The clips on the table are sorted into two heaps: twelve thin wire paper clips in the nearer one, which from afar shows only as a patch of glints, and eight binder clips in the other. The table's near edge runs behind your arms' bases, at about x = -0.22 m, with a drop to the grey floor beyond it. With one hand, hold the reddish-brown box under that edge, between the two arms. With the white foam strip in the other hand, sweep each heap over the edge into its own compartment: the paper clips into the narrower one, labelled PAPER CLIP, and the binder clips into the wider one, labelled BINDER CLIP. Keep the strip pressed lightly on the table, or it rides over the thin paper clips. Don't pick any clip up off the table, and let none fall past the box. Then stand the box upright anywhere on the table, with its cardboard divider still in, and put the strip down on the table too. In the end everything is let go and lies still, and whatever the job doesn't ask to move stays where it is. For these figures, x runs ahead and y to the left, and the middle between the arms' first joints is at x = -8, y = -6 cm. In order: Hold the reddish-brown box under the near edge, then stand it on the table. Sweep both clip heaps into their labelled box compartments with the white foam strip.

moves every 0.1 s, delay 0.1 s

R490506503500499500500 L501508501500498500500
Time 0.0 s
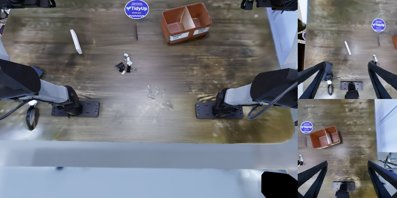C573 R587612363500587549600501498098 L409614366501589545600499500098

R481512506500498500500 L501516502500497500500
R465521512501496500490 L501528502500494500490
R455525514503497500490 L503532502501492501490
R448529514503497500487 L504538501501490501488
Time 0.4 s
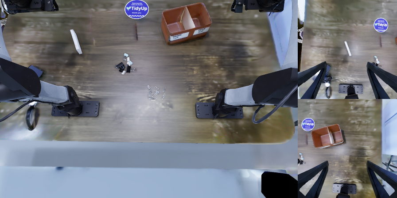C573 R579619367497588548600502505091 L409621368500589545600498503091

R448530513502499500492 L503542501500489501492
R449530514502500500489 L502545501499487501489
R450532516502500500492 L502546502500487501492
R450536518501500499489 L501546502500486501488
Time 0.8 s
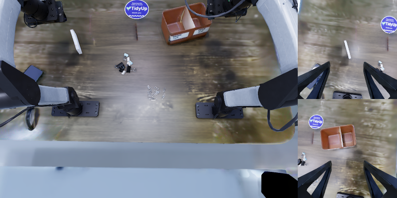C573 R559629372492586550599501514076 L411637370496589545599499511076

R449538517500500499493 L501546501500486501492
R449537517500499499490 L501545501500486501489
R448536518500499499492 L501546501500486501492
R449535518501499499489 L500544501499487501490
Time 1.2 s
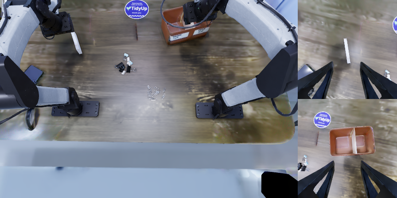C573 R540642379489586550598501521062 L413653372491589545597499523061

R450535517501498499493 L499543501498487501494
R460527514501499500493 L499534501499489501494
R468519512502500500500 L499528500499491501500
R481505510503501501500 L499516499500494502500
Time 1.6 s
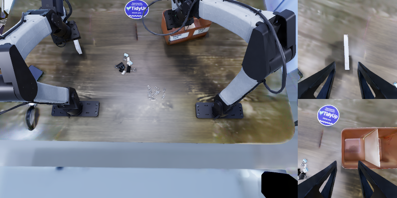C573 R524656383488587547597499526051 L413666373486589543594499533051

R489495508504501501500 L499508498500496502500
R494490508504502502500 L499503499500497502500
R494489508504502502500 L498501499
R493489508504501502500 L499501500
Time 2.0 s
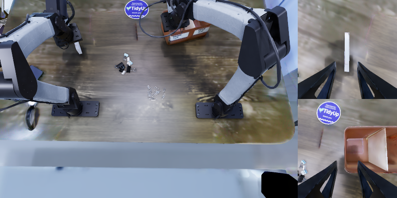C573 R522658384488588547597499526050 L413668373484589542593499536050

R493489508504501502500
R494491507503501501500
R496495504
R498498502
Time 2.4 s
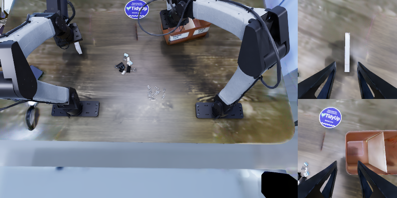C573 R521656385488586549597499525050 L413668373483589542593500537050

hold
hold
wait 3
R499508503500500500495 L498508503
R498515507500500500495 L497515507
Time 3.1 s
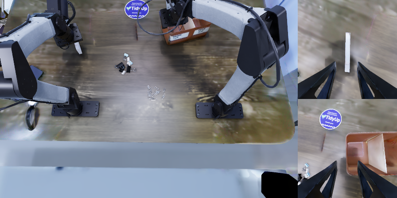C573 R520655386488586550597499525050 L413669373482589542593501538050

R496524512500499500490 L495522508499501500492
R497532513499499499492 L494524508498501499492
R499536512498499499489 L493524508498501499492
R501537511497499498492 L493524508498501499495
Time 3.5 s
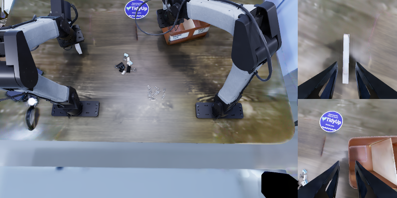C573 R517661391486584552597500525037 L412676377482588543592500538041

R503533507497498498489 L495521507499502499492
R505529505497499498493 L496518505499502499494
R507519502497499499500 L498510502499502499500
R508514499497499499500 L499505500498502499500
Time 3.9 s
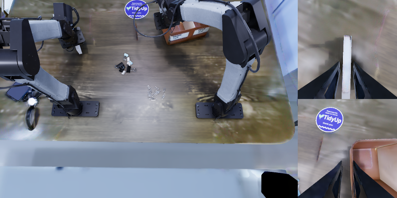C573 R515668395487584552597500525025 L410682380481588543592501539033

R508510498
R508509498
R507509498
R507509498
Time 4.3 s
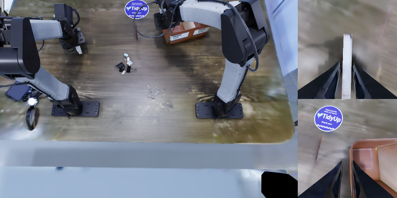C573 R515669395487585552597499525025 L410683380481589542592502538033

R506509497
R504507496
R501504497 L500499502
R500502499 L500498502
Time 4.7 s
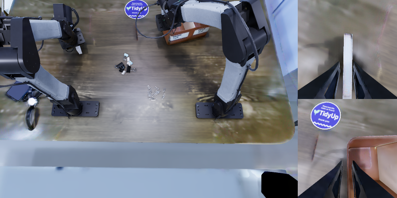C573 R517671395488585551597499525025 L410684380482589542593501537033

L500498502
L500497503
L500497503
L500497503
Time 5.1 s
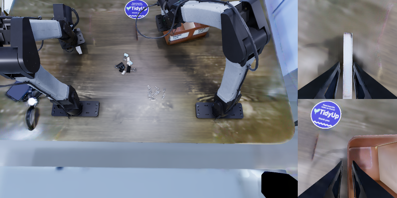C573 R517671395487586550597499526025 L410684379483589541593501537033

L500498501
hold
hold
hold
R500500500500500500475 L500500500501500500467
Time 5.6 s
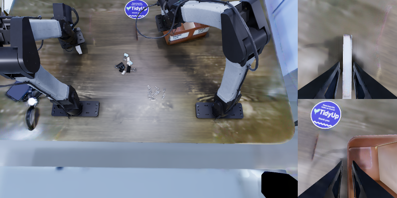C573 R517671395487586550597499526025 L410683380483589542593501537033

R500500500500500500475 L500500500501500500467
R500500500500500500494 L500500500500500500491
L500500500500500500493
L500499500501500500493
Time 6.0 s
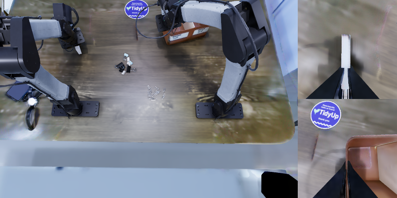C573 R517671395487586550597499526002 L410683380483589542593501537007

L500500500501500500493
R500493500 L500493500
R500485500 L500485500
R499474500 L500474500
R499462501 L500464505
R497458504503500501498 L500464507504500500494
R496453508506500503498 L500469506503500500494
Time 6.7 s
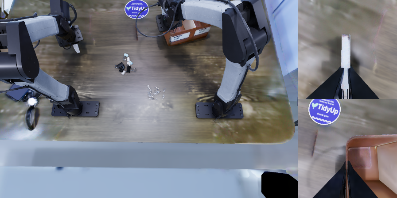C573 R518671392489588545596498526002 L410679378483590540593502537007

R495456511508500504498 L500481504
R496461510508500504498 L500488504
R497465508507501503498 L500493502
R497466508508501503498 L500494502
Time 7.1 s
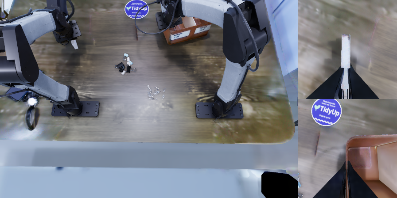C573 R517668392489589544596499527002 L410672380483589541593501537007

R497466509508501503498 L500494502
R497466509508501503498 L500494502
R498470508507501502498 L500494502
R500480505505501501498 L500495502
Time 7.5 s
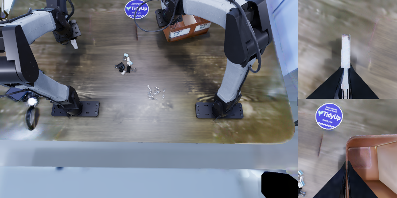C573 R517663394487587547596500527002 L410672380483589541593501537007

R502493502 L500498501
R502502500
R502503500
R500503500
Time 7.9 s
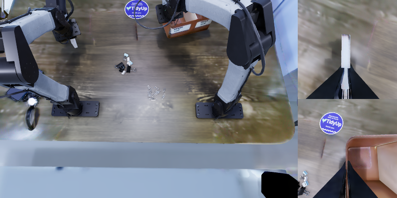C573 R517659395486586550596500526002 L410671380483589542593501537007

R500503500
R500503500
R500503500
R499503499
R499503499
R500503500
R500502500
R497502489500498500498 L505500497500503500494
R494502478500496500498 L510500495500505500494
R491503457500493500498 L516501492500508500494
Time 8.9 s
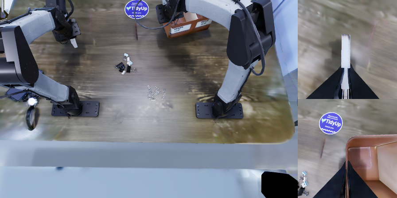C573 R517659394487586550597499526002 L410670380483589543593500537007

R485499441500490500498 L521505488498511500494
R481496432501489501498 L526509483497514500494
R482496431501489502498 L529511481497516500494
R485500431501490501498 L530511479497517500494
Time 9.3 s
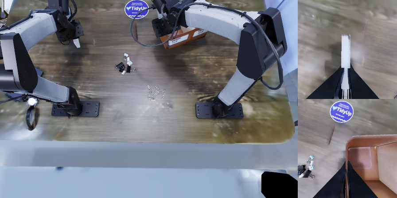C573 R511659376482586547593499538002 L416668379487588546596500528007

R487502432500490501498 L530510480497518501494
R490503431500490501498 L530510481497518501494
R493504431500490500498 L530510481497518501494
R496505430500489499498 L529511480496518501494
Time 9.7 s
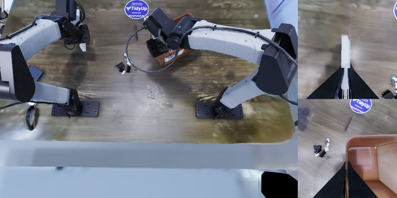C573 R504657353473585545586500551002 L426668375495587548599500511007

R497506431500489499498 L528511479496518501494
R500506431500489499498 L528511479496518501494
R501507432500488499498 L527511479497518501494
R502507433500488499498 L527511480497518501494
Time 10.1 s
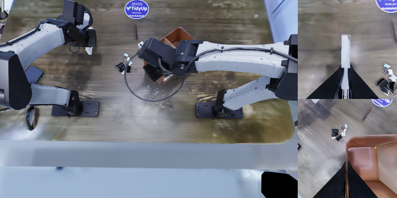C573 R500657328466585540575500566002 L435669370504588548600500493007

R503508434500488499498 L527511480497518501494
R503508435500489499498 L526511480497518501494
R503508436500489499498 L526511480497518501494
R502507437500489499498 L525511480497518502494
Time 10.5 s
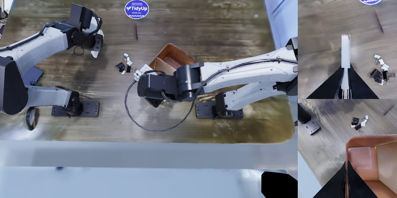C573 R498657307459585533563500578002 L443669367511587547598500478007

R500507437501489499498 L525511480497519502494
R496506437501489499498 L525511480497519502494
R492503436501489500498 L524511480497518502494
R492501436501489501498 L524511480497518501494
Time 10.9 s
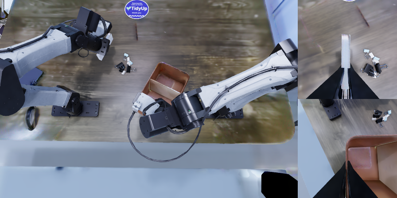C573 R497658281454586524546500589002 L452669362520588544591500459007

R494502435501489500498 L524512480497518501494
R497502435501489500498 L524512481497519502494
R498503435501489500498 L525512481497519502494
R499503435501490500498 L525512482497519502494
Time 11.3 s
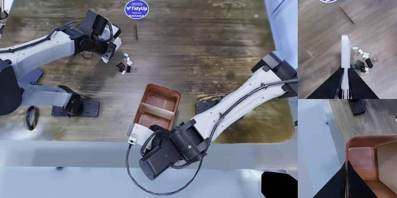C573 R494658257451586516531500595002 L460669358527588540583500444007

R500504435502490500498 L525510483498518501494
R502504434502491500498 L527508485498518501494
R504505434502491500498 L528507486499518501494
R504505434501491501498 L529505487499519500494
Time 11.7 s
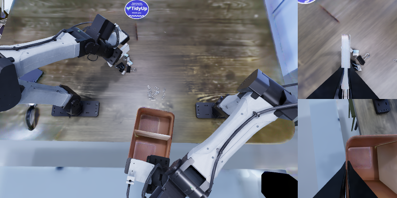C573 R493657237449586510519500598002 L466671353531589534573500432007

R504505435501491501498 L530502488500519499494
R504515439502492500498 L531501488500519499494
R504525442502492500498 L531502487500519500494
R504548463503495500498 L531502487500519500494
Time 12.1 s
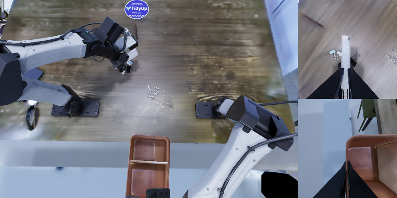C573 R493657213447585502507502600002 L474672349536589527560500420007

R505564482503497499498 L531502487500519499494
R504574498504499499498 L531503487500519499494
R507583509507500497498 L531503486500519499494
R508586511507500497498 L532503486500519499494
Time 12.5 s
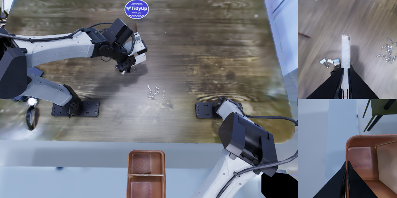C573 R493674201446584497502504600002 L484672345541589519543500410007

R509585512507500497498 L533503485500519499494
R509575512506500497498 L533503485500519499494
R509567513506500497498 L533503484500519499494
R509554518505500498498 L532503484499519499494
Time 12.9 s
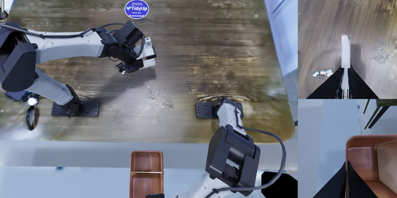C573 R493697201447585499502503600002 L493672340544589512526500404007

R509546524505500498498 L532503484499518500494
R509532533506500498498 L529504484499517500494
R508521538506500498498 L525506484499515500494
R506513540506500498498 L519507485499513501494
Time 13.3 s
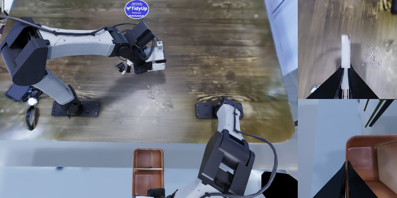C573 R495708205447585499502502600002 L503671337546589506511501401007

R502502538504500499498 L517507487498512501494
R500493524 L512506490498509501494
R499490511 L507506492498506501494
R500492504 L503506493498504501494
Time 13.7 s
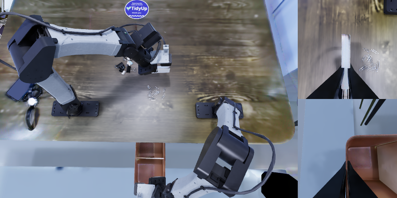C573 R496712215449586504504497600002 L507672335546589502503501400007

R502496506 L503506494498504501494
R502496506 L503506494498503501494
R502497506 L503506494499503501494
R501497504 L501505495499503501494
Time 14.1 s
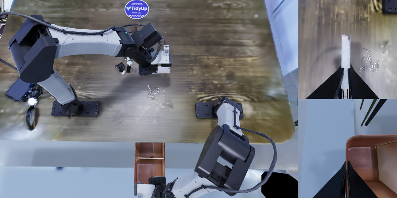C573 R496710215448585503503498600002 L508672334546589501501500400007

R500498503 L501503497
R500499502 L500502499
hold
hold
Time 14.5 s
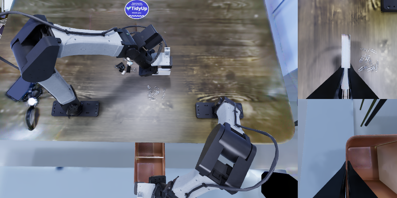C573 R496710216448585503502498600002 L508673333546589499498499400007

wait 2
L500511500
L500522500
L497531499
L490537495498499504494
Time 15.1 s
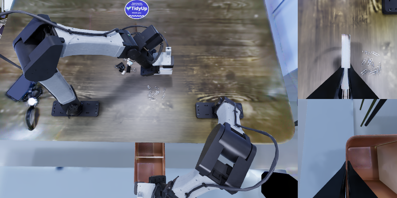C573 R496710216448585503502498600002 L510675334548588500498501400007

L487534495498499505494
L488529496499499505494
L489520490499499504494
L491514484500499504494
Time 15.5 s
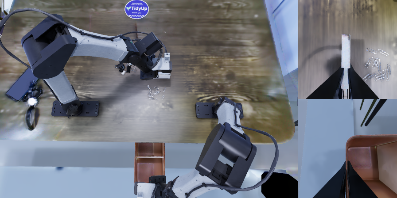C573 R496710216448585503502498600002 L509683333546589499498500400007

L492509476
L491507472500498502494
L489507467499497502494
L488506467499496502494
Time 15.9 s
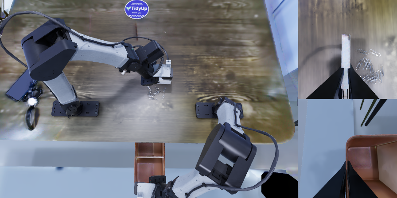C573 R496710216448585503502498600002 L510684326546589498494501400007

L488506467499495503494
L488506468499494503494
L489506470499493503494
L489506471500493502494
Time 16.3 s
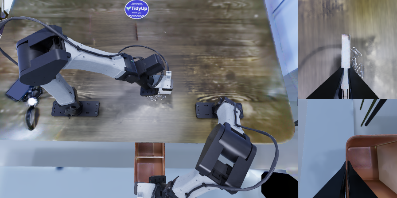C573 R496710216448585503502498600002 L509684314545589496493500400007

L489506472500493502494
L488506471500493502494
L489506472500493502494
L489506473500493502494
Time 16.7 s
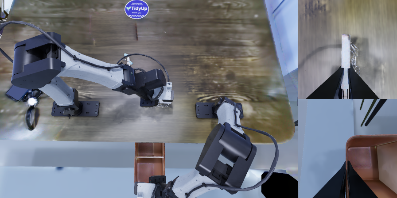C573 R496710216448585503502498600002 L509684303545589496493500400007

L489506474501493502494
L489505474501493502494
L489505474501493501494
L489505475501493501494
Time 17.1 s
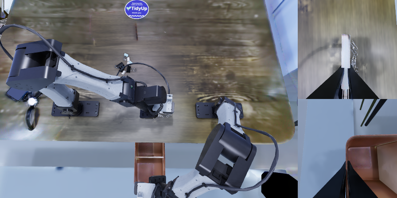C573 R496710216448585503502498600002 L509685291545589496493500400007

L490504478501493501494
L491503481501493501494
L493502485501493500494
L495501486501494500494
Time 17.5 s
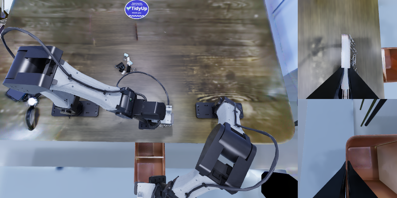C573 R496710216448585503502498600002 L508684281545589496493499400007

L496501494501494500494
L498501501501494500494
L499501506502494500494
L499501507502495500494
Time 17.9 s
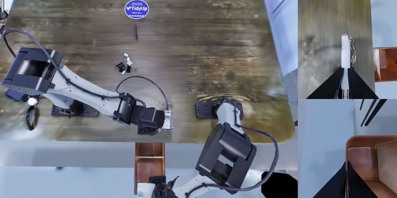C573 R496710216448585503502498600002 L507684277545589495494498400007

L499501507503496500494
L499501507503496500494
L499501506502496500494
L499501504502497500494
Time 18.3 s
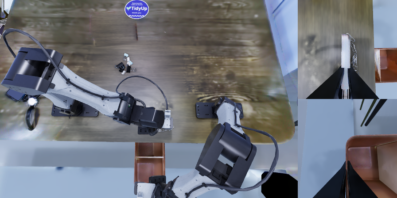C573 R496710216448585503502498600002 L507684278545589497496499400007

L499501503
L499501502
hold
hold
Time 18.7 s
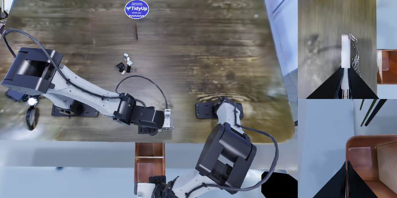C573 R496710216448585503502498600002 L507684279545589500499500400007

hold
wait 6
R506500500 L505500503
R513500500 L511498506
R521500500 L520498504
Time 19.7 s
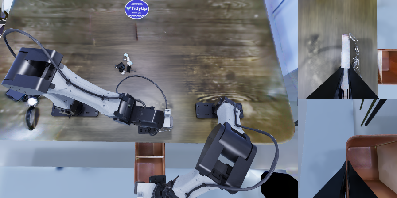C573 R496710216448586503502498600002 L508685279545589500499501400007

R526500498 L528498504
R526499495 L528499501
R522499496 L525500499
R512498498 L515502494
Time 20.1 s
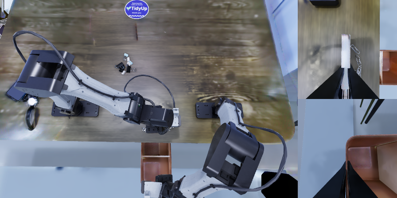C573 R504710216450586503502498600002 L515685280545589501500501400007

R506498499 L507504490499502501494
R502498499 L502504483
R502498500 L501503477
R502499500 L500503472
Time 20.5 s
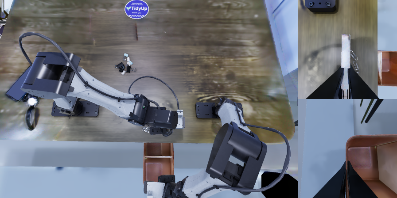C573 R505710216450586502503499600002 L518685277545589501499502400007

R502499500 L499503471
R502499500 L499503472
L499503473
L500503473
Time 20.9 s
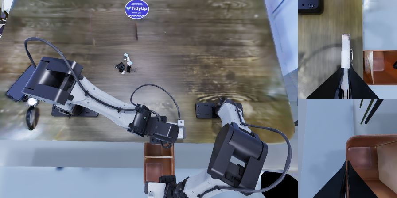C573 R506710216448586503503498600002 L518685270545589500497502400007

L500502473
L500502473
L499502473
L500501474498499500494
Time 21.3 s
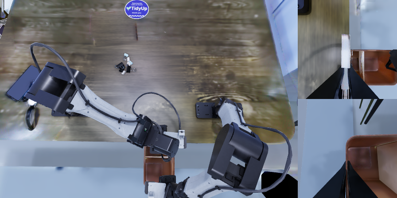C573 R506710216448585503503498600002 L518685261545589500497502400007

L501500471497500499494
L500501479
L503498489
L506483497498498499494
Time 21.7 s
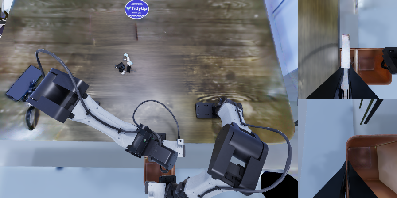C573 R506710216448585503503498600002 L517686254544590501497502400007

L506472499
L506456504497499497494
L506441510496499494494
L499444525495497492494
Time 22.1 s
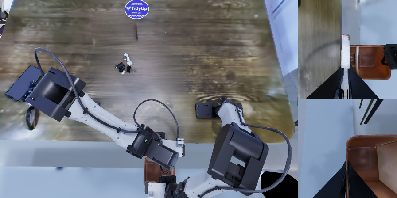C573 R506710216448585503503498600002 L514682256539592504498505400007

L493456540495495492494
L479478554497495496494
L469494558499496499494
L468498557499497499494
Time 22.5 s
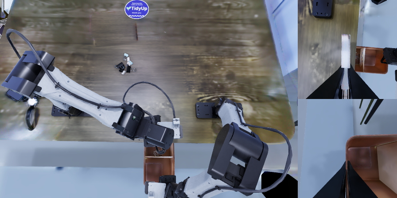C573 R506710216448585503503498600002 L512670268545589504505501400007

L471496555499498498494
L473494554499498497494
L472496553499499497494
L471497553499499497494
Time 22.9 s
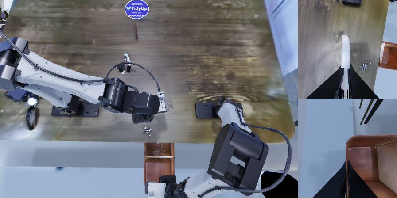C573 R506710216448585503503498600002 L501671289542590508515502401007

L471497552499500497494
L471498551499501497494
L470499550499502498494
L470500548499503499494
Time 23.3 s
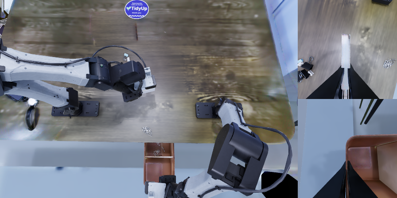C573 R506710216448585503503498600002 L490671313543589512526501403007

L472500545500503498494
L479499534500505498494
L484499523500506497494
L494498509500507497494
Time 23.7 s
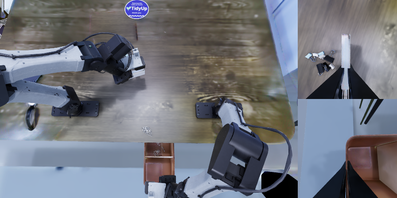C573 R506710216448585503503498600002 L481671329541590515532501405007

L499498501499507497494
L502499497499506498494
L501499497499504498494
L501499497499503498494
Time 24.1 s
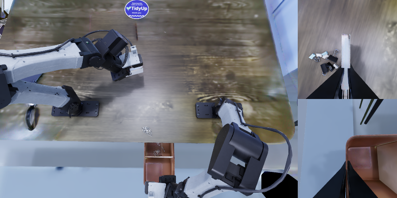C573 R506710216448585503503498600002 L479671332542590513528501404007

L501498498499502498494
L501498498
L501499499
hold
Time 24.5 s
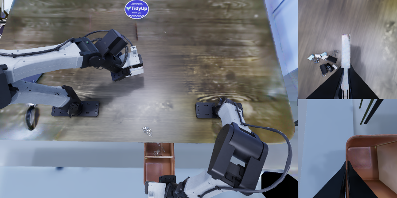C573 R506710216448585503503498600002 L479671331543589511526500403007

hold
hold
R494502500 L503500491501502500494
R487503500 L507500481501503500494
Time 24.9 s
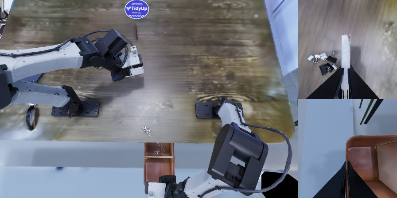C573 R506710216448585503503498600002 L479671331544589511526499403007

R479503500 L513502465500506500494
R472504498 L517503456500506500494
R465503497 L519504450501505501494
R465504498 L520504449501503500494
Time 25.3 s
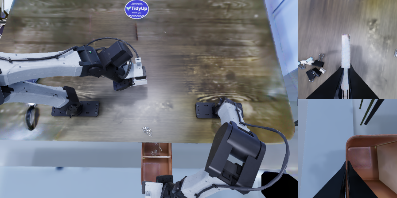C573 R502708216447585502503499600002 L484671317545589504512498401007

R471508500 L521504450502502500494
R476510501502498498498 L521505451502501501494
R485512501502498498498 L521508452502501502494
R491513501502498498498 L525505453502501499494
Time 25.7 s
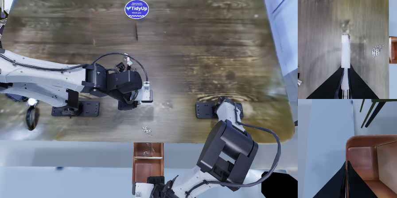C573 R493706215446584501503501600002 L489674297544590497498498400007

R494513501502499498498 L524510469502498497494
R494513501502499498498 L519519485502496497494
R494513501 L510523498502494499494
R494513501 L499526502503495502494
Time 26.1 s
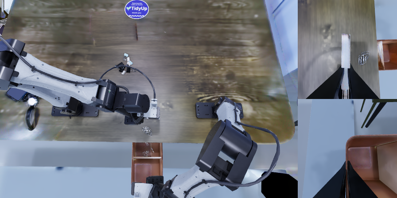C573 R493707215447585501502500600002 L496678285546589495494497400007

R496510502 L495524503503496504494
R497505501 L496521503503497504494
R497501498 L498514495503497502494
R498499498 L498509488503497501494
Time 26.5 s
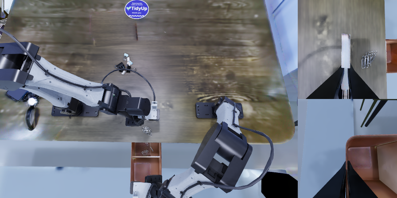C573 R492709216448585502502498600002 L495684285544590496496498400007

L497507480502497501494
L498506476502497501494
L499505473501497501494
L501504473500497501494
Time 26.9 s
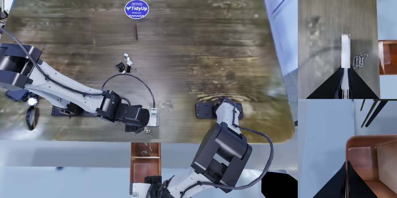C573 R492709215448585502501498600002 L495685280545589498496500400007

L501503474500496501494
L501503475500495501494
L501503476501495501494
L501503476501495501494
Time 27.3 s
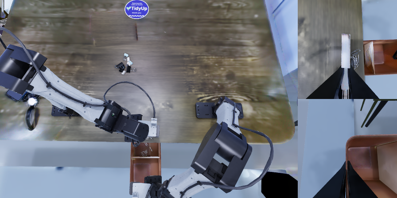C573 R492709215448585502501498600002 L495685271545589497494500400007

L501503476501496501494
L501503476501496500494
L501503476501496500494
L501503476501496500494
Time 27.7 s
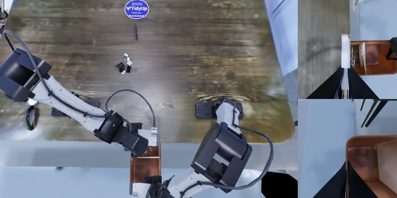C573 R492709215448585502501498600002 L495685262545589498495500400007

L502501474
L502500471
L501501480
L504499489499497499494
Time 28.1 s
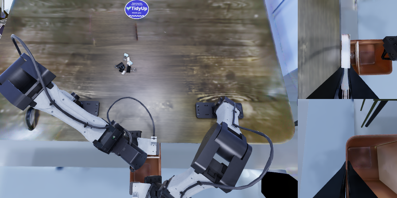C573 R492709215448585502501499600002 L494685256544590499496501400007

L506486495499497498494
L506475498500498498494
L507458504499497496494
L509443509497497494494
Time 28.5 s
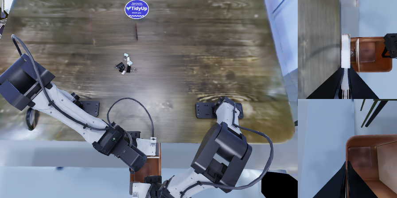C573 R492709215448585502501499600002 L493685256541591501497503400007

L506452528497493493494
L502468545498491494494
L494487558500489497494
L486500564502490500494
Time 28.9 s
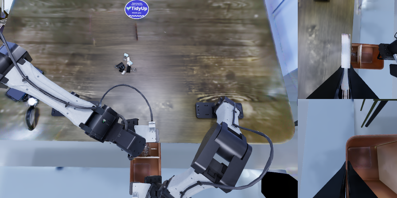C573 R492709215448585502501499600002 L494670264545589501504499400007

L484503565502490501494
L484502564502491500494
L484501563502492500494
L484502562502493501494
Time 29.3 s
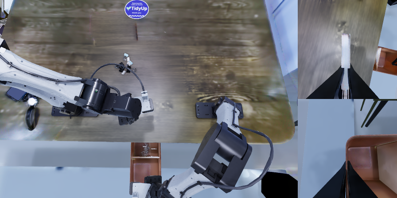C573 R492709215448585502501499600002 L488669291545589509523499403007

L484503561502494502494
L484504560502494502494
L484504559501495502494
L485503559501496501494
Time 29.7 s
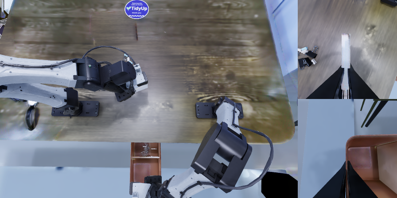C573 R492709215448585502501499600002 L483669314542589517538499408007

L487502559501496500494
L490501560501496500494
L493498562501496499494
L496493566502496498494
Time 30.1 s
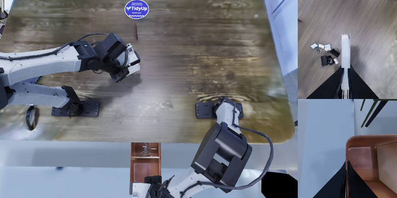C573 R492709215448585502501499600002 L476672333538590520549499413007

L497492566503495498494
L497493565503495498494
L499493553503496498494
L500494543503498498494
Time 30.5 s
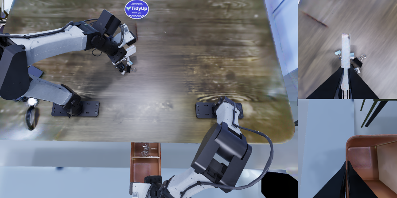C573 R492709215448585502501499600002 L472672354535590524558499419007

L503494526503500498494
L505494516503501498494
L507494510503501498494
L507494510503501498494
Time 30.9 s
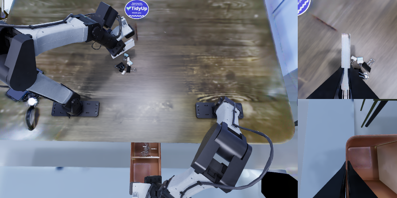C573 R492709215448585502501499600002 L470672362535590525560499420007

L506494510
L506494509
L505496507
L503498504
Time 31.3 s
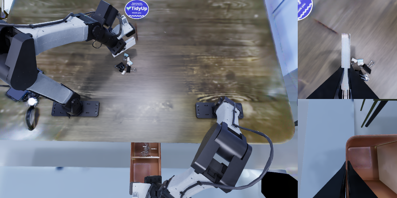C573 R492709215448585502501499600002 L472671364537589526560499420007

L501500502
hold
hold
R494501507 L501500502500503500494
R489501514 L501500503500507500494
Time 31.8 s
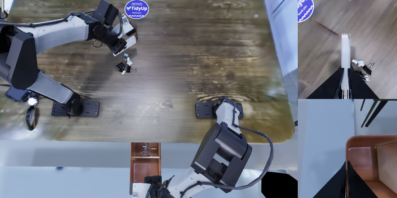C573 R492709215448585502501499600002 L472671364537589527560499420007

R483501522 L502501504500514500494
R481499525 L502502504499519501494
R480497523500497499498 L503503503499524501494
R480494521500496499498 L504503503500526500494
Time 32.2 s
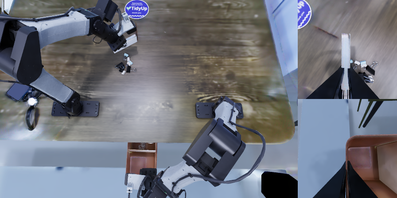C573 R486711224448585504506498600002 L473671368540589522550500413007

R479492519499495499499 L505503502500528499494
R478490518499495500498 L505503501500529499494
R480489515498495501498 L506502501500529499494
R482488511498495501498 L506502501501529499494
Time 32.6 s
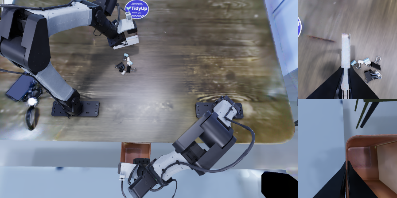C573 R479713234449586506506497600002 L473672370543590510526499404007

R489487502498495501498 L506502502501529498494
R494486495498495501498 L505502503501529498494
R497486491498495502498 L504502503501529498494
R496485491497496502498 L504502503501529498494
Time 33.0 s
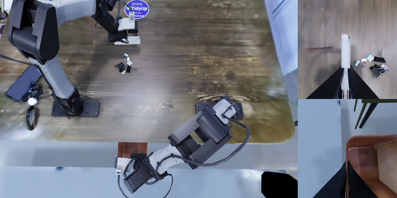C573 R476713238450586506505496600002 L475673373545589498499499400007

R496485491497497502498 L504513501501524498494
R496485491497497502498 L503525500501519498494
R496485492497497502498 L500530496499512499494
R497488493498498502498 L499529496499507499494
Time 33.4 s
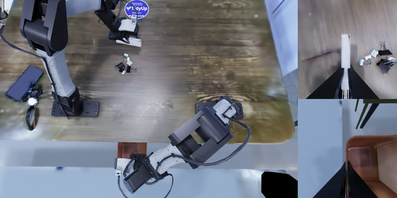C573 R476713238450587504503497600002 L476676374544589490478499402007

R499494496 L496525494498503500494
L493526489496502502494
L492521483495499502494
L491515480496496502494
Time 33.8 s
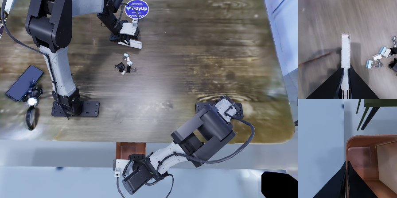C573 R475710236448586502502499600002 L476683376544589490473503404007

L490510476495493502494
L489508471494490503494
L489508465493487503494
L488507462493485503494
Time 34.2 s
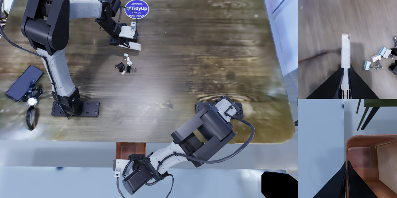C573 R475710236448586502502499600002 L475684374546589494477506403007

L489507459492484503494
L491507459492484503494
L492507458493483503494
L492507457493483504494
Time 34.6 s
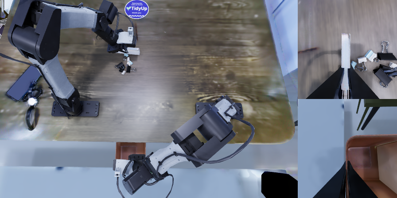C573 R475710236448586502502499600002 L474684366548588499490505401007

L492508455493483504494
L493508455494482504494
L494508454494482504494
L495508453494482504494
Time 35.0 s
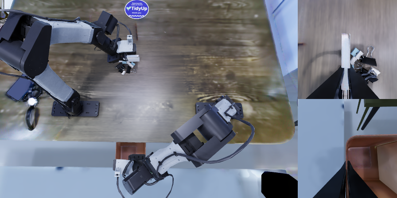C573 R475710236448586502502499600002 L474684354548588505503503400007

L495508454495483504494
L495508455495484504494
L496509457495485504494
L497509459496485503494
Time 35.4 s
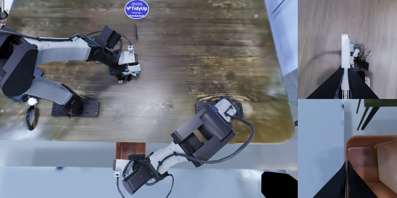C573 R475710236448586502502499600002 L475684340547588508514502401007

L498509460497487503494
L497509461497487504494
L497509463497489504494
L497509464498489504494
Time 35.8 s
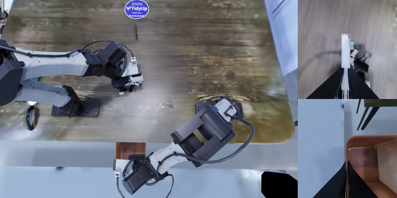C573 R475710236448586502502499600002 L479684327546588509519500402007

L497509465499491503494
L497509466499492503494
L497509467500493503494
L498509468500494503494
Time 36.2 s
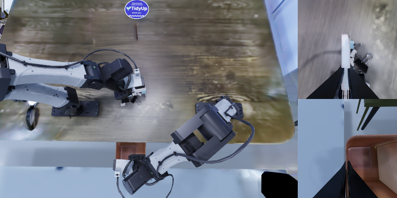C573 R475710236448586502502499600002 L482684316546589508519499402007

L497509468500496503494
L497508470501497503494
L497508470501499503494
L499507470501501503494
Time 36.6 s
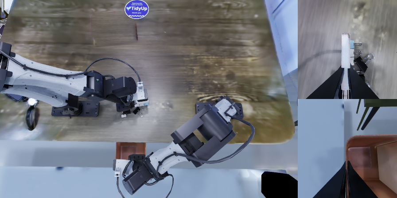C573 R475710236448586502502499600002 L484684301545589505515499401007

L500506470501503502494
L500505468501505502494
L499504473501506501494
L498503478501505501494
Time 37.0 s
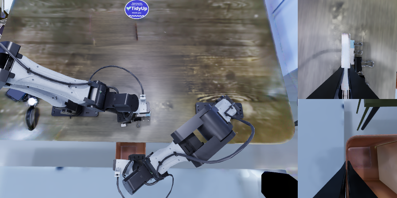C573 R475710236448586502502499600002 L486684291545589503508500400007

L498503483501505501494
L499502483501505500494
L498502490
L497502496
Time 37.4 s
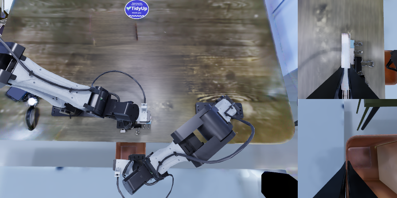C573 R475710236448586502502499600002 L487684283546589498498499400007

L497502500
L497502501
L497502501
L497502502
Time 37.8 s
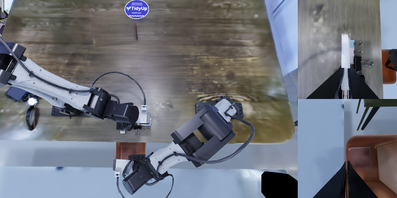C573 R475710236448586502502499600002 L487684282546589498497499400007

L497502502
L498502502
L498502502
L498502502
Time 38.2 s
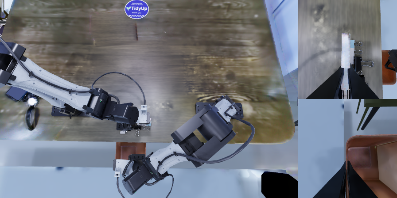C573 R475710236448586502502499600002 L487684282546589499498500400007

L497502502
L497502501
L497502501
R508500500 L504501504
R515500500 L510500507
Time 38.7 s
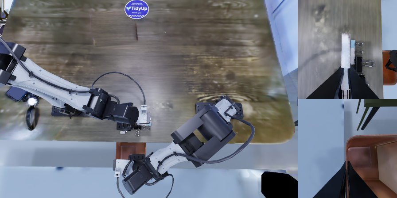C573 R475710236448586502502499600002 L487684282546589499498500400007

R520499499 L519500505
R519493495 L525500503
R509487492498500503498 L518502494
R499484492497501504498 L509503488499502501494
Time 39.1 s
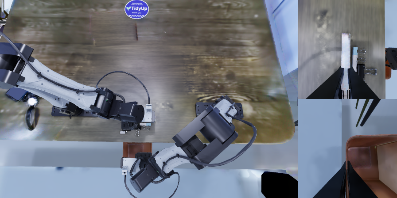C573 R483714238452588504501496600002 L492685284546589501500501400007

R494484493497501505498 L504502482
R495486494498501504498 L503502475
R496487494498500504498 L501502471
R496487494498500504498 L500502471497499502494
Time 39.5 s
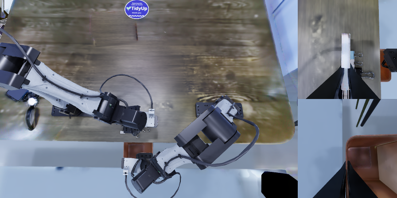C573 R483713238451587503502497600002 L494685280546589502498503400007

R497489495499500503498 L500502471497499502494
R498494497 L500501472497498502494
R499498499 L499501472497498501494
L500501473497498501494
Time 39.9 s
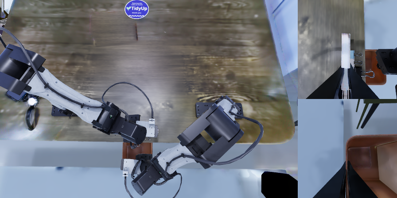C573 R482710237448586502502499600002 L494685270547588501497503400007

L500500474498498501494
L500500475498498502494
L500499476498498502494
L501499477498498501494
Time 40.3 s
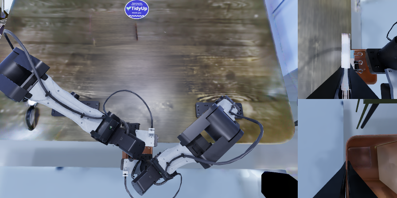C573 R482710237448586503503499600002 L493685263546589501497503400007

L502499483
L502498485496500501494
L501499488495500502494
L501499490496500501494
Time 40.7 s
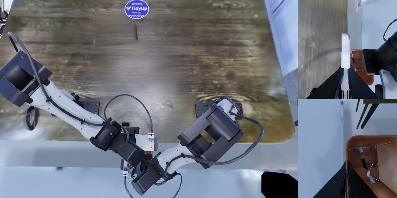C573 R482710237448586503503499600002 L494684260547588504499505400007

L501487493496501501494
L502476495497501501494
L501459504497500500494
L503445512496498497494
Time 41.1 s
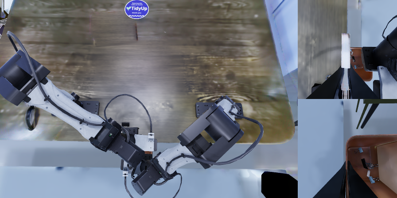C573 R482710237448586503503499600002 L491683260542591504499505400007

L501452531495493495494
L496468548496489494494
L487487561498487497494
L477500566500487500494
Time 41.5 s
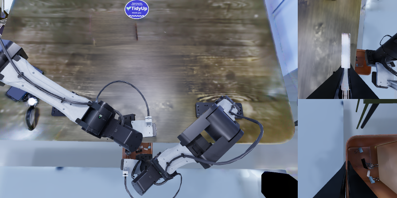C573 R482710237448586503503498600002 L491669272546589505510500401007

L476504566500487501494
L476503565500488501494
L474502563500489501494
L472503561500491501494
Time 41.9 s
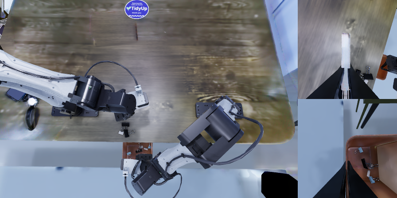C573 R482710237448586503503498600002 L484669296544589515532500405007

L468503558500493501494
L466504555500495502494
L463504551500497502494
L461504548500499501494
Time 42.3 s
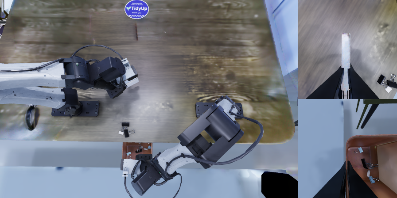C573 R482710236448586503503499600002 L475669316541589523549500413007

L458504545500501500494
L457504541500503500494
L456503537500505500494
L456502535500507499494
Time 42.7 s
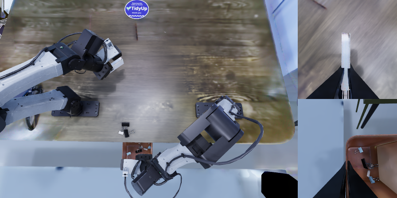C573 R482710236448586502503499600002 L457670338535589529563501423007

L457499534501508498494
L459493536503509496494
L469489531505510496494
L477489526506511496494
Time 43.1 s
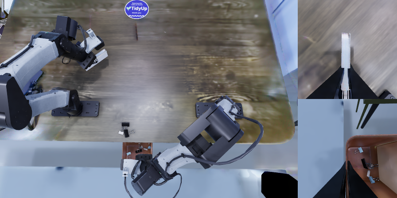C573 R482710236448586502503499600002 L439674350531591526568497427007

L491489516506510497494
L499490509506508497494
L504491505505507497494
L503491505504504497494
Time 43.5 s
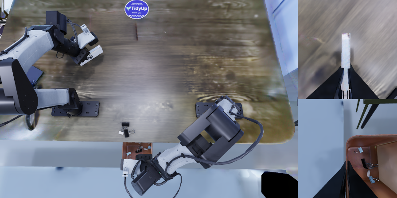C573 R482710236448586502503499600002 L434673354534591526563498423007

L503491505503503497494
L502491505503502497494
L502493504503502498494
L501496502
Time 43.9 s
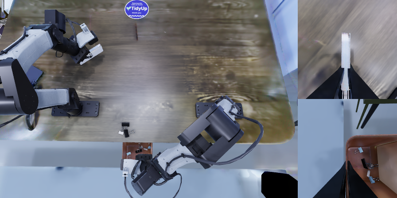C573 R482710236448586502503499600002 L434672355536590527562499421007

L501497501
L500498501
L500498501
hold
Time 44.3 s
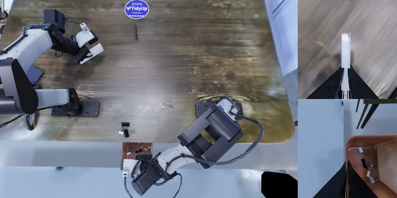C573 R482710236448586502503499600002 L435671355537589527561499420007

hold
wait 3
R494501500 L505501491500502500494
R488502500 L511501482500505500494
R480504501 L520504465499510500494
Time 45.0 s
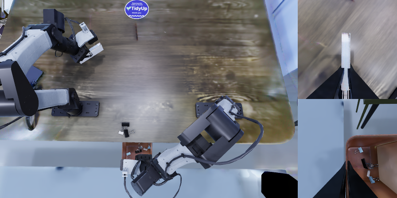C573 R482709236448585502503499600002 L435671355537589528561500420007

R477508503 L528510449497514500494
R477513508502499497498 L532513440496515500494
R478516511503499495498 L532513439496515500494
R482515510503498495498 L530514440496514501494
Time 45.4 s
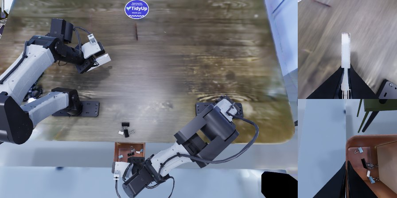C573 R473706234445584501503501600002 L445669340543587523544503410007

R484513507502498496498 L527516441495512503494
R492514506502498496498 L525516442495510504494
R499516506502498496498 L523517444495508505494
R502517507502499496498 L521517447495505506494
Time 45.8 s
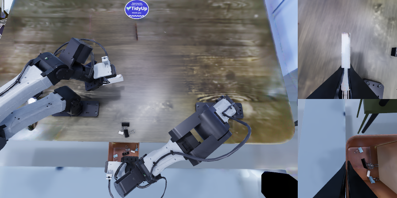C573 R467705234445584501503501600002 L459668318550586511517503401007

R502517508502499496498 L520517451497502506494
R502517507502499496498 L522516455499500505494
R502517507502499496498 L522518457500500506494
R503514507501499497499 L514530473501496506494
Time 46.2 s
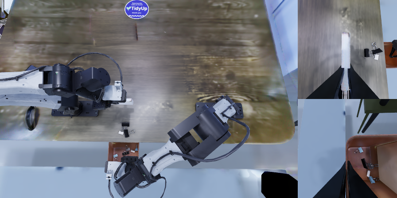C573 R467707234446584501502500600002 L469670296550586496495499400007

R501507504 L508537487502494505494
R501502502 L499540500503493505494
R501502501 L491540505503494506494
R501502501 L489534507504495506494
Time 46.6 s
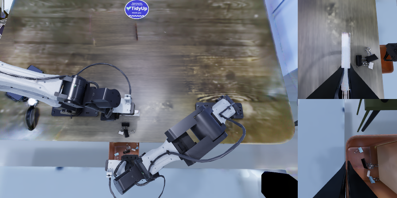C573 R468709236448586502502499600002 L474677289549587494494497400007

R501502501 L488530506504496507494
R502502501 L489522498504497506494
R502502502 L490516492503497504494
R502502502 L493511484503497502494
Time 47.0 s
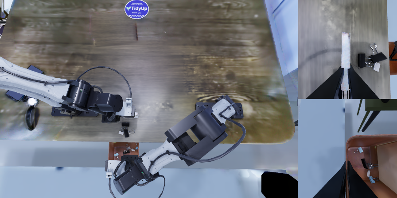C573 R467709235448585501501499600002 L473684287544590495495497400007

R502502502 L495509481503495501494
R502502502 L497507478503494500494
R502502501 L499503477503493499494
L500502479502493499494
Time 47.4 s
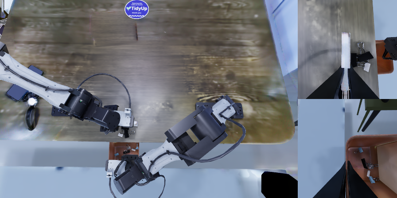C573 R468709236448586501501499600002 L472684278545589495492499400007

L501502482502492498494
L501503483502493498494
L500503482502494499494
L500503482501494499494
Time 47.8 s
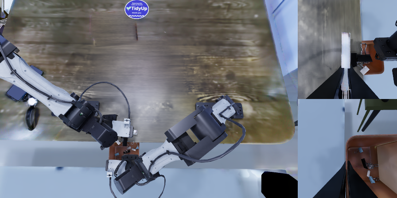C573 R468709236448586501501499600002 L472684270544590497493499400007

L500503482501495499494
L501503483502495498494
L501502483502495498494
L501502484502495498494
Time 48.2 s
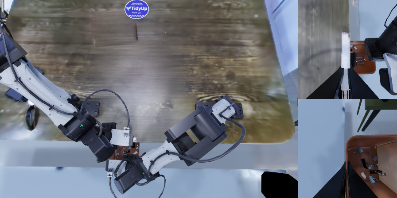C573 R468710236448586501501499600002 L472684263544590498495500400007

L501500482501497499494
L499502490
L500503499502497499494
L500503503502497499494
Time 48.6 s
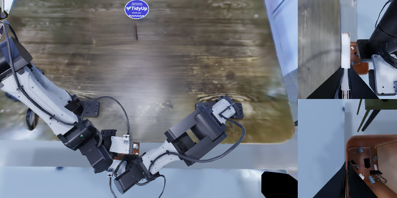C573 R468710236449586501501499600002 L472684257545589497496499400007

L500503503502498499494
L500493505503498499494
L500482507503498499494
L503465511501498497494
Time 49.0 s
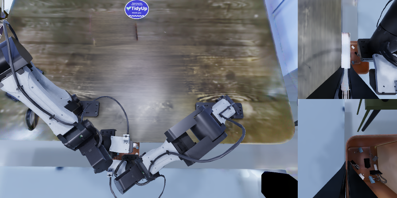C573 R468710236449586501501499600002 L471683258543590499497501400007

L507452513499497495494
L509461531499493495494
L511477548500491496494
L508493562501490498494
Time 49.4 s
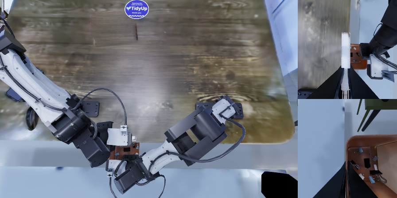C573 R468710236449586501501499600002 L472671262545589500501499400007

L503504566503491500494
L497512567505493504494
L495514565504494505494
L491514563503495505494
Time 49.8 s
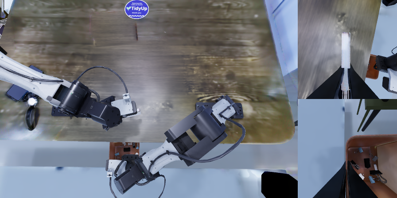C573 R468710236449586501501499600002 L476667287548588509524497403007

L488514561503496504494
L483512557502496503494
L479511555501495503494
L471511551501494503494
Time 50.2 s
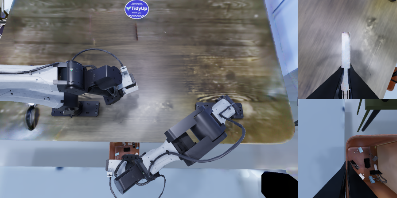C573 R468710236449586501501499600002 L473668311543588519541499409007

L467511548500494503494
L460511542500494502494
L456511538499494502494
L452511532499494502494
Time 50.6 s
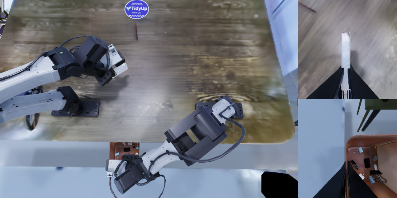C573 R468710236449586501501499600002 L463668329539588527557500418007

L451511528499494502494
L452510526499495501494
L455509525499495500494
L466507520499498500494
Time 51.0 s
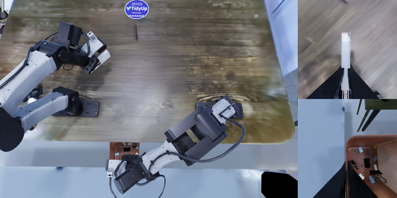C573 R468710236449586501501499600002 L445669343532588534572501430007

L477501518501501499494
L490498513503503499494
L498497508503504499494
L502498504503504499494
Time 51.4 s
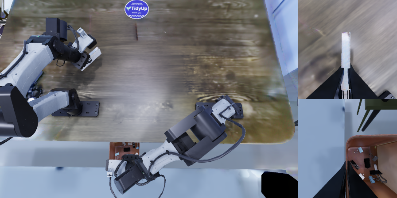C573 R468710236449586501501499600002 L434672349529590532576499436007

L502498504502503499494
L501498504
L501499504
L501499503
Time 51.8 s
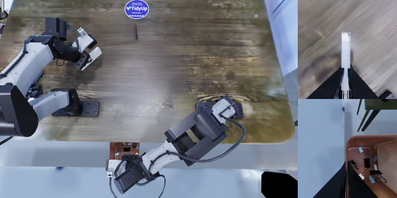C573 R468710236448586501501499600002 L434672349530590533575499434007

hold
hold
hold
hold
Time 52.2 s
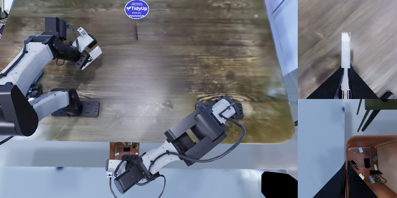C573 R468710236448586502501499600002 L435671350531589533574499433007

R500499490 L500508500
R501499481 L499517500
R499499466 L499527496
R500498451 L499537488495500500494
R500497443 L500534487495500500494
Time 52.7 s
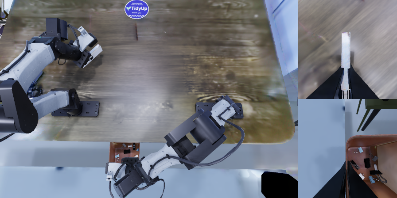C573 R468710231449586503502498600002 L435674353531587537574502433007

R500497443 L500529487495500500494
R499497446 L500524488495500500494
R499497447 L500522487495500500494
R500479459 L500517488496500500494
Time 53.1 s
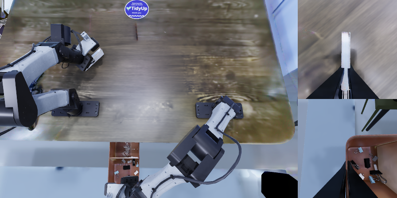C573 R469710213449586502500498600002 L434681352531588537574502433007

R501461470 L500513488496500500494
R498443482498502503498 L500511489496500500514
R496430488497502504498 L500510489496500500510
R495416488496501505498 L500510489496500500524
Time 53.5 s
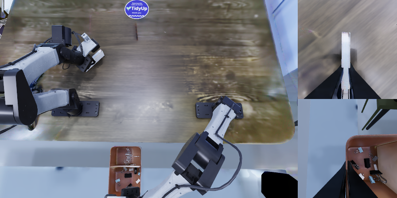C573 R471705207453588506501494600002 L435682352531588536574501433014

R493403485493500507498 L500510489496500500517
R492399483492500508498 L500508491497500500509
R496402486493499507498 L500505494
R498418505494499506498 L497494494
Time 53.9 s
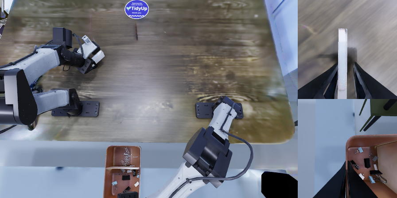C573 R470687206453588507503494600002 L435684350532589534574500433034

R500432524494499505498 L495483493
R503452547497499503498 L492468493502500500505
R502470561498499502498 L490455499505501500505
R500484569 L489448501507501500506
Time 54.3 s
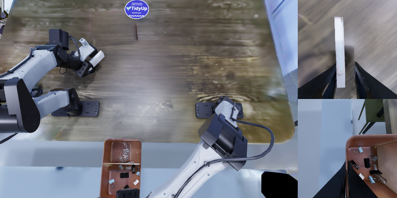C573 R471667214448586504504498600002 L432681344531591529575495434038

R503489569499497499498 L489448500507502501500
R505489565499495499498 L491455500507503501500
R506486562498494500498 L493461501506503501500
R505486560498494500498 L496474503505503501500
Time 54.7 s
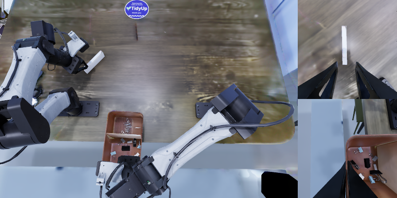C573 R471667239449586506507497600002 L428667341531590531576496435042

R505488560498493500498 L499483505505503500500
R505490557498493500499 L500489504504502500500
R505492555498493500498 L500490504503501500500
R504501534498492501499 L500490503
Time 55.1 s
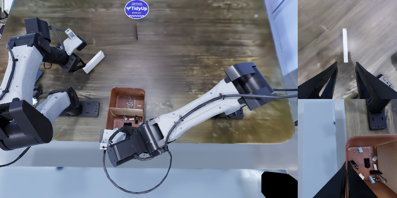C573 R472666262450586507509497600002 L428664341531589532574498433042

R503511515498492501498 L500490503
R504514500498492500498 L500492503
R505513495498493499498 L500495502
R503506494498494499498 L500498501
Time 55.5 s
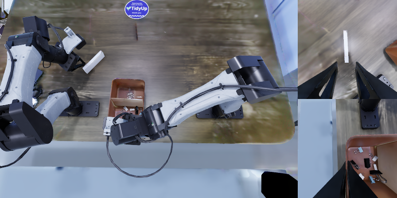C573 R473670270448585505506497600002 L428662342531589534574499433042

R502503494498495499498
R502501495498496499498
R502501495498497499498
R502501495498497499498
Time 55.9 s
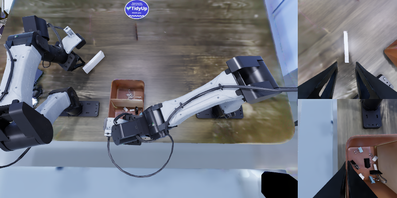C573 R473671270448585504505498600002 L428662342531589534574499433042

R502501495498497499498
R502501496498497499498
R501501497
R501500498
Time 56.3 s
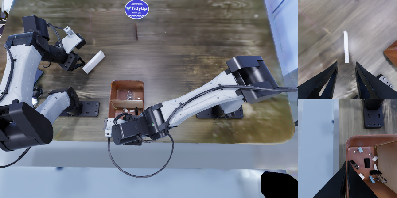C573 R473671269449586503503499600002 L428662342531589534574499433042

hold
hold
hold
R501500500499500500528
R501500500500500500528
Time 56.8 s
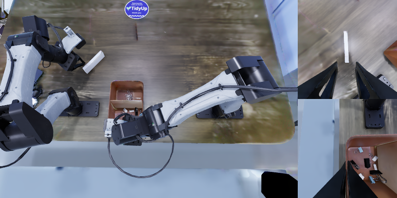C573 R473671269449586502502499600007 L428662342531589534574499433042

R501500500500500500517
hold
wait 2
R504490500
R508481500
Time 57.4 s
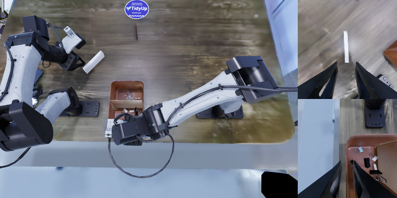C573 R473671269449586502501498600029 L428662342531589534574499433042

R515468500
R516458498
R515452497498501503505
R511447494498501504505
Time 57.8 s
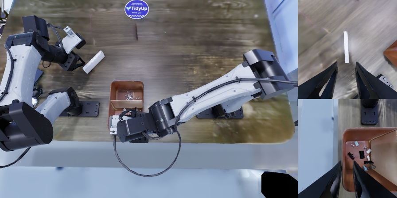C573 R481664271452588503502497600030 L428662342531589534574499433042

R508452492498501505500
R505459492498501505500
R502473494499501503500
R498483495
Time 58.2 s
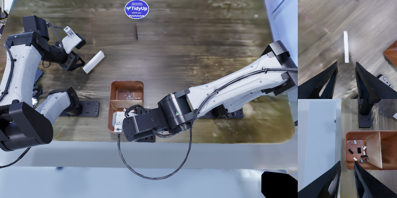C573 R485652270450587501501499600033 L428662342531589534574499433042

R496488496
R497490496
R496490496
R496490496
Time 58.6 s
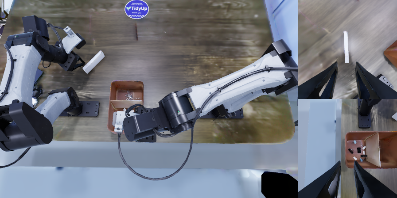C573 R485650270450587501501499600033 L428662342531589534574499433042

R496493497
R498497499
hold
hold
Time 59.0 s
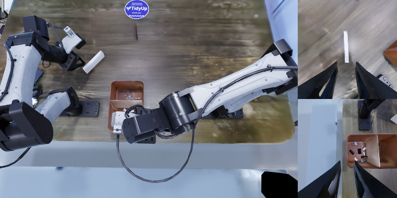C573 R484648269448586501502500600033 L428662342531589534574499433042

hold
R500502500
R500502500
R500502500
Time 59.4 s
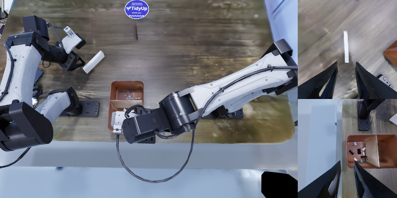C573 R484647269448585502502500600033 L428662342531589534574499433042

R500502500
R500502500
hold
hold
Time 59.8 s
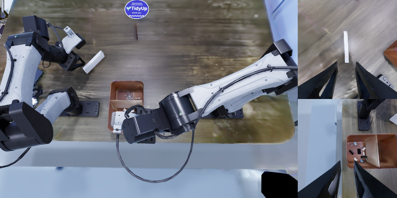C573 R484648269448586502502499600033 L428662342531589534574499433042

hold
hold
hold
hold
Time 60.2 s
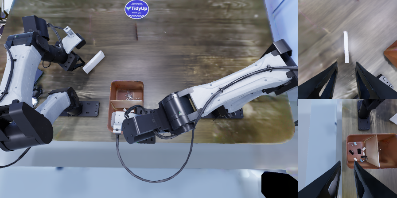C573 R484648269448586502502499600033 L428662342531589534574499433042

hold
hold
hold
hold
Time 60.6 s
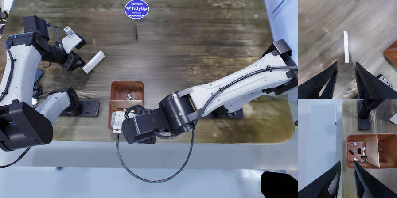C573 R484648269448586502502499600033 L428662342531589534574499433042

done
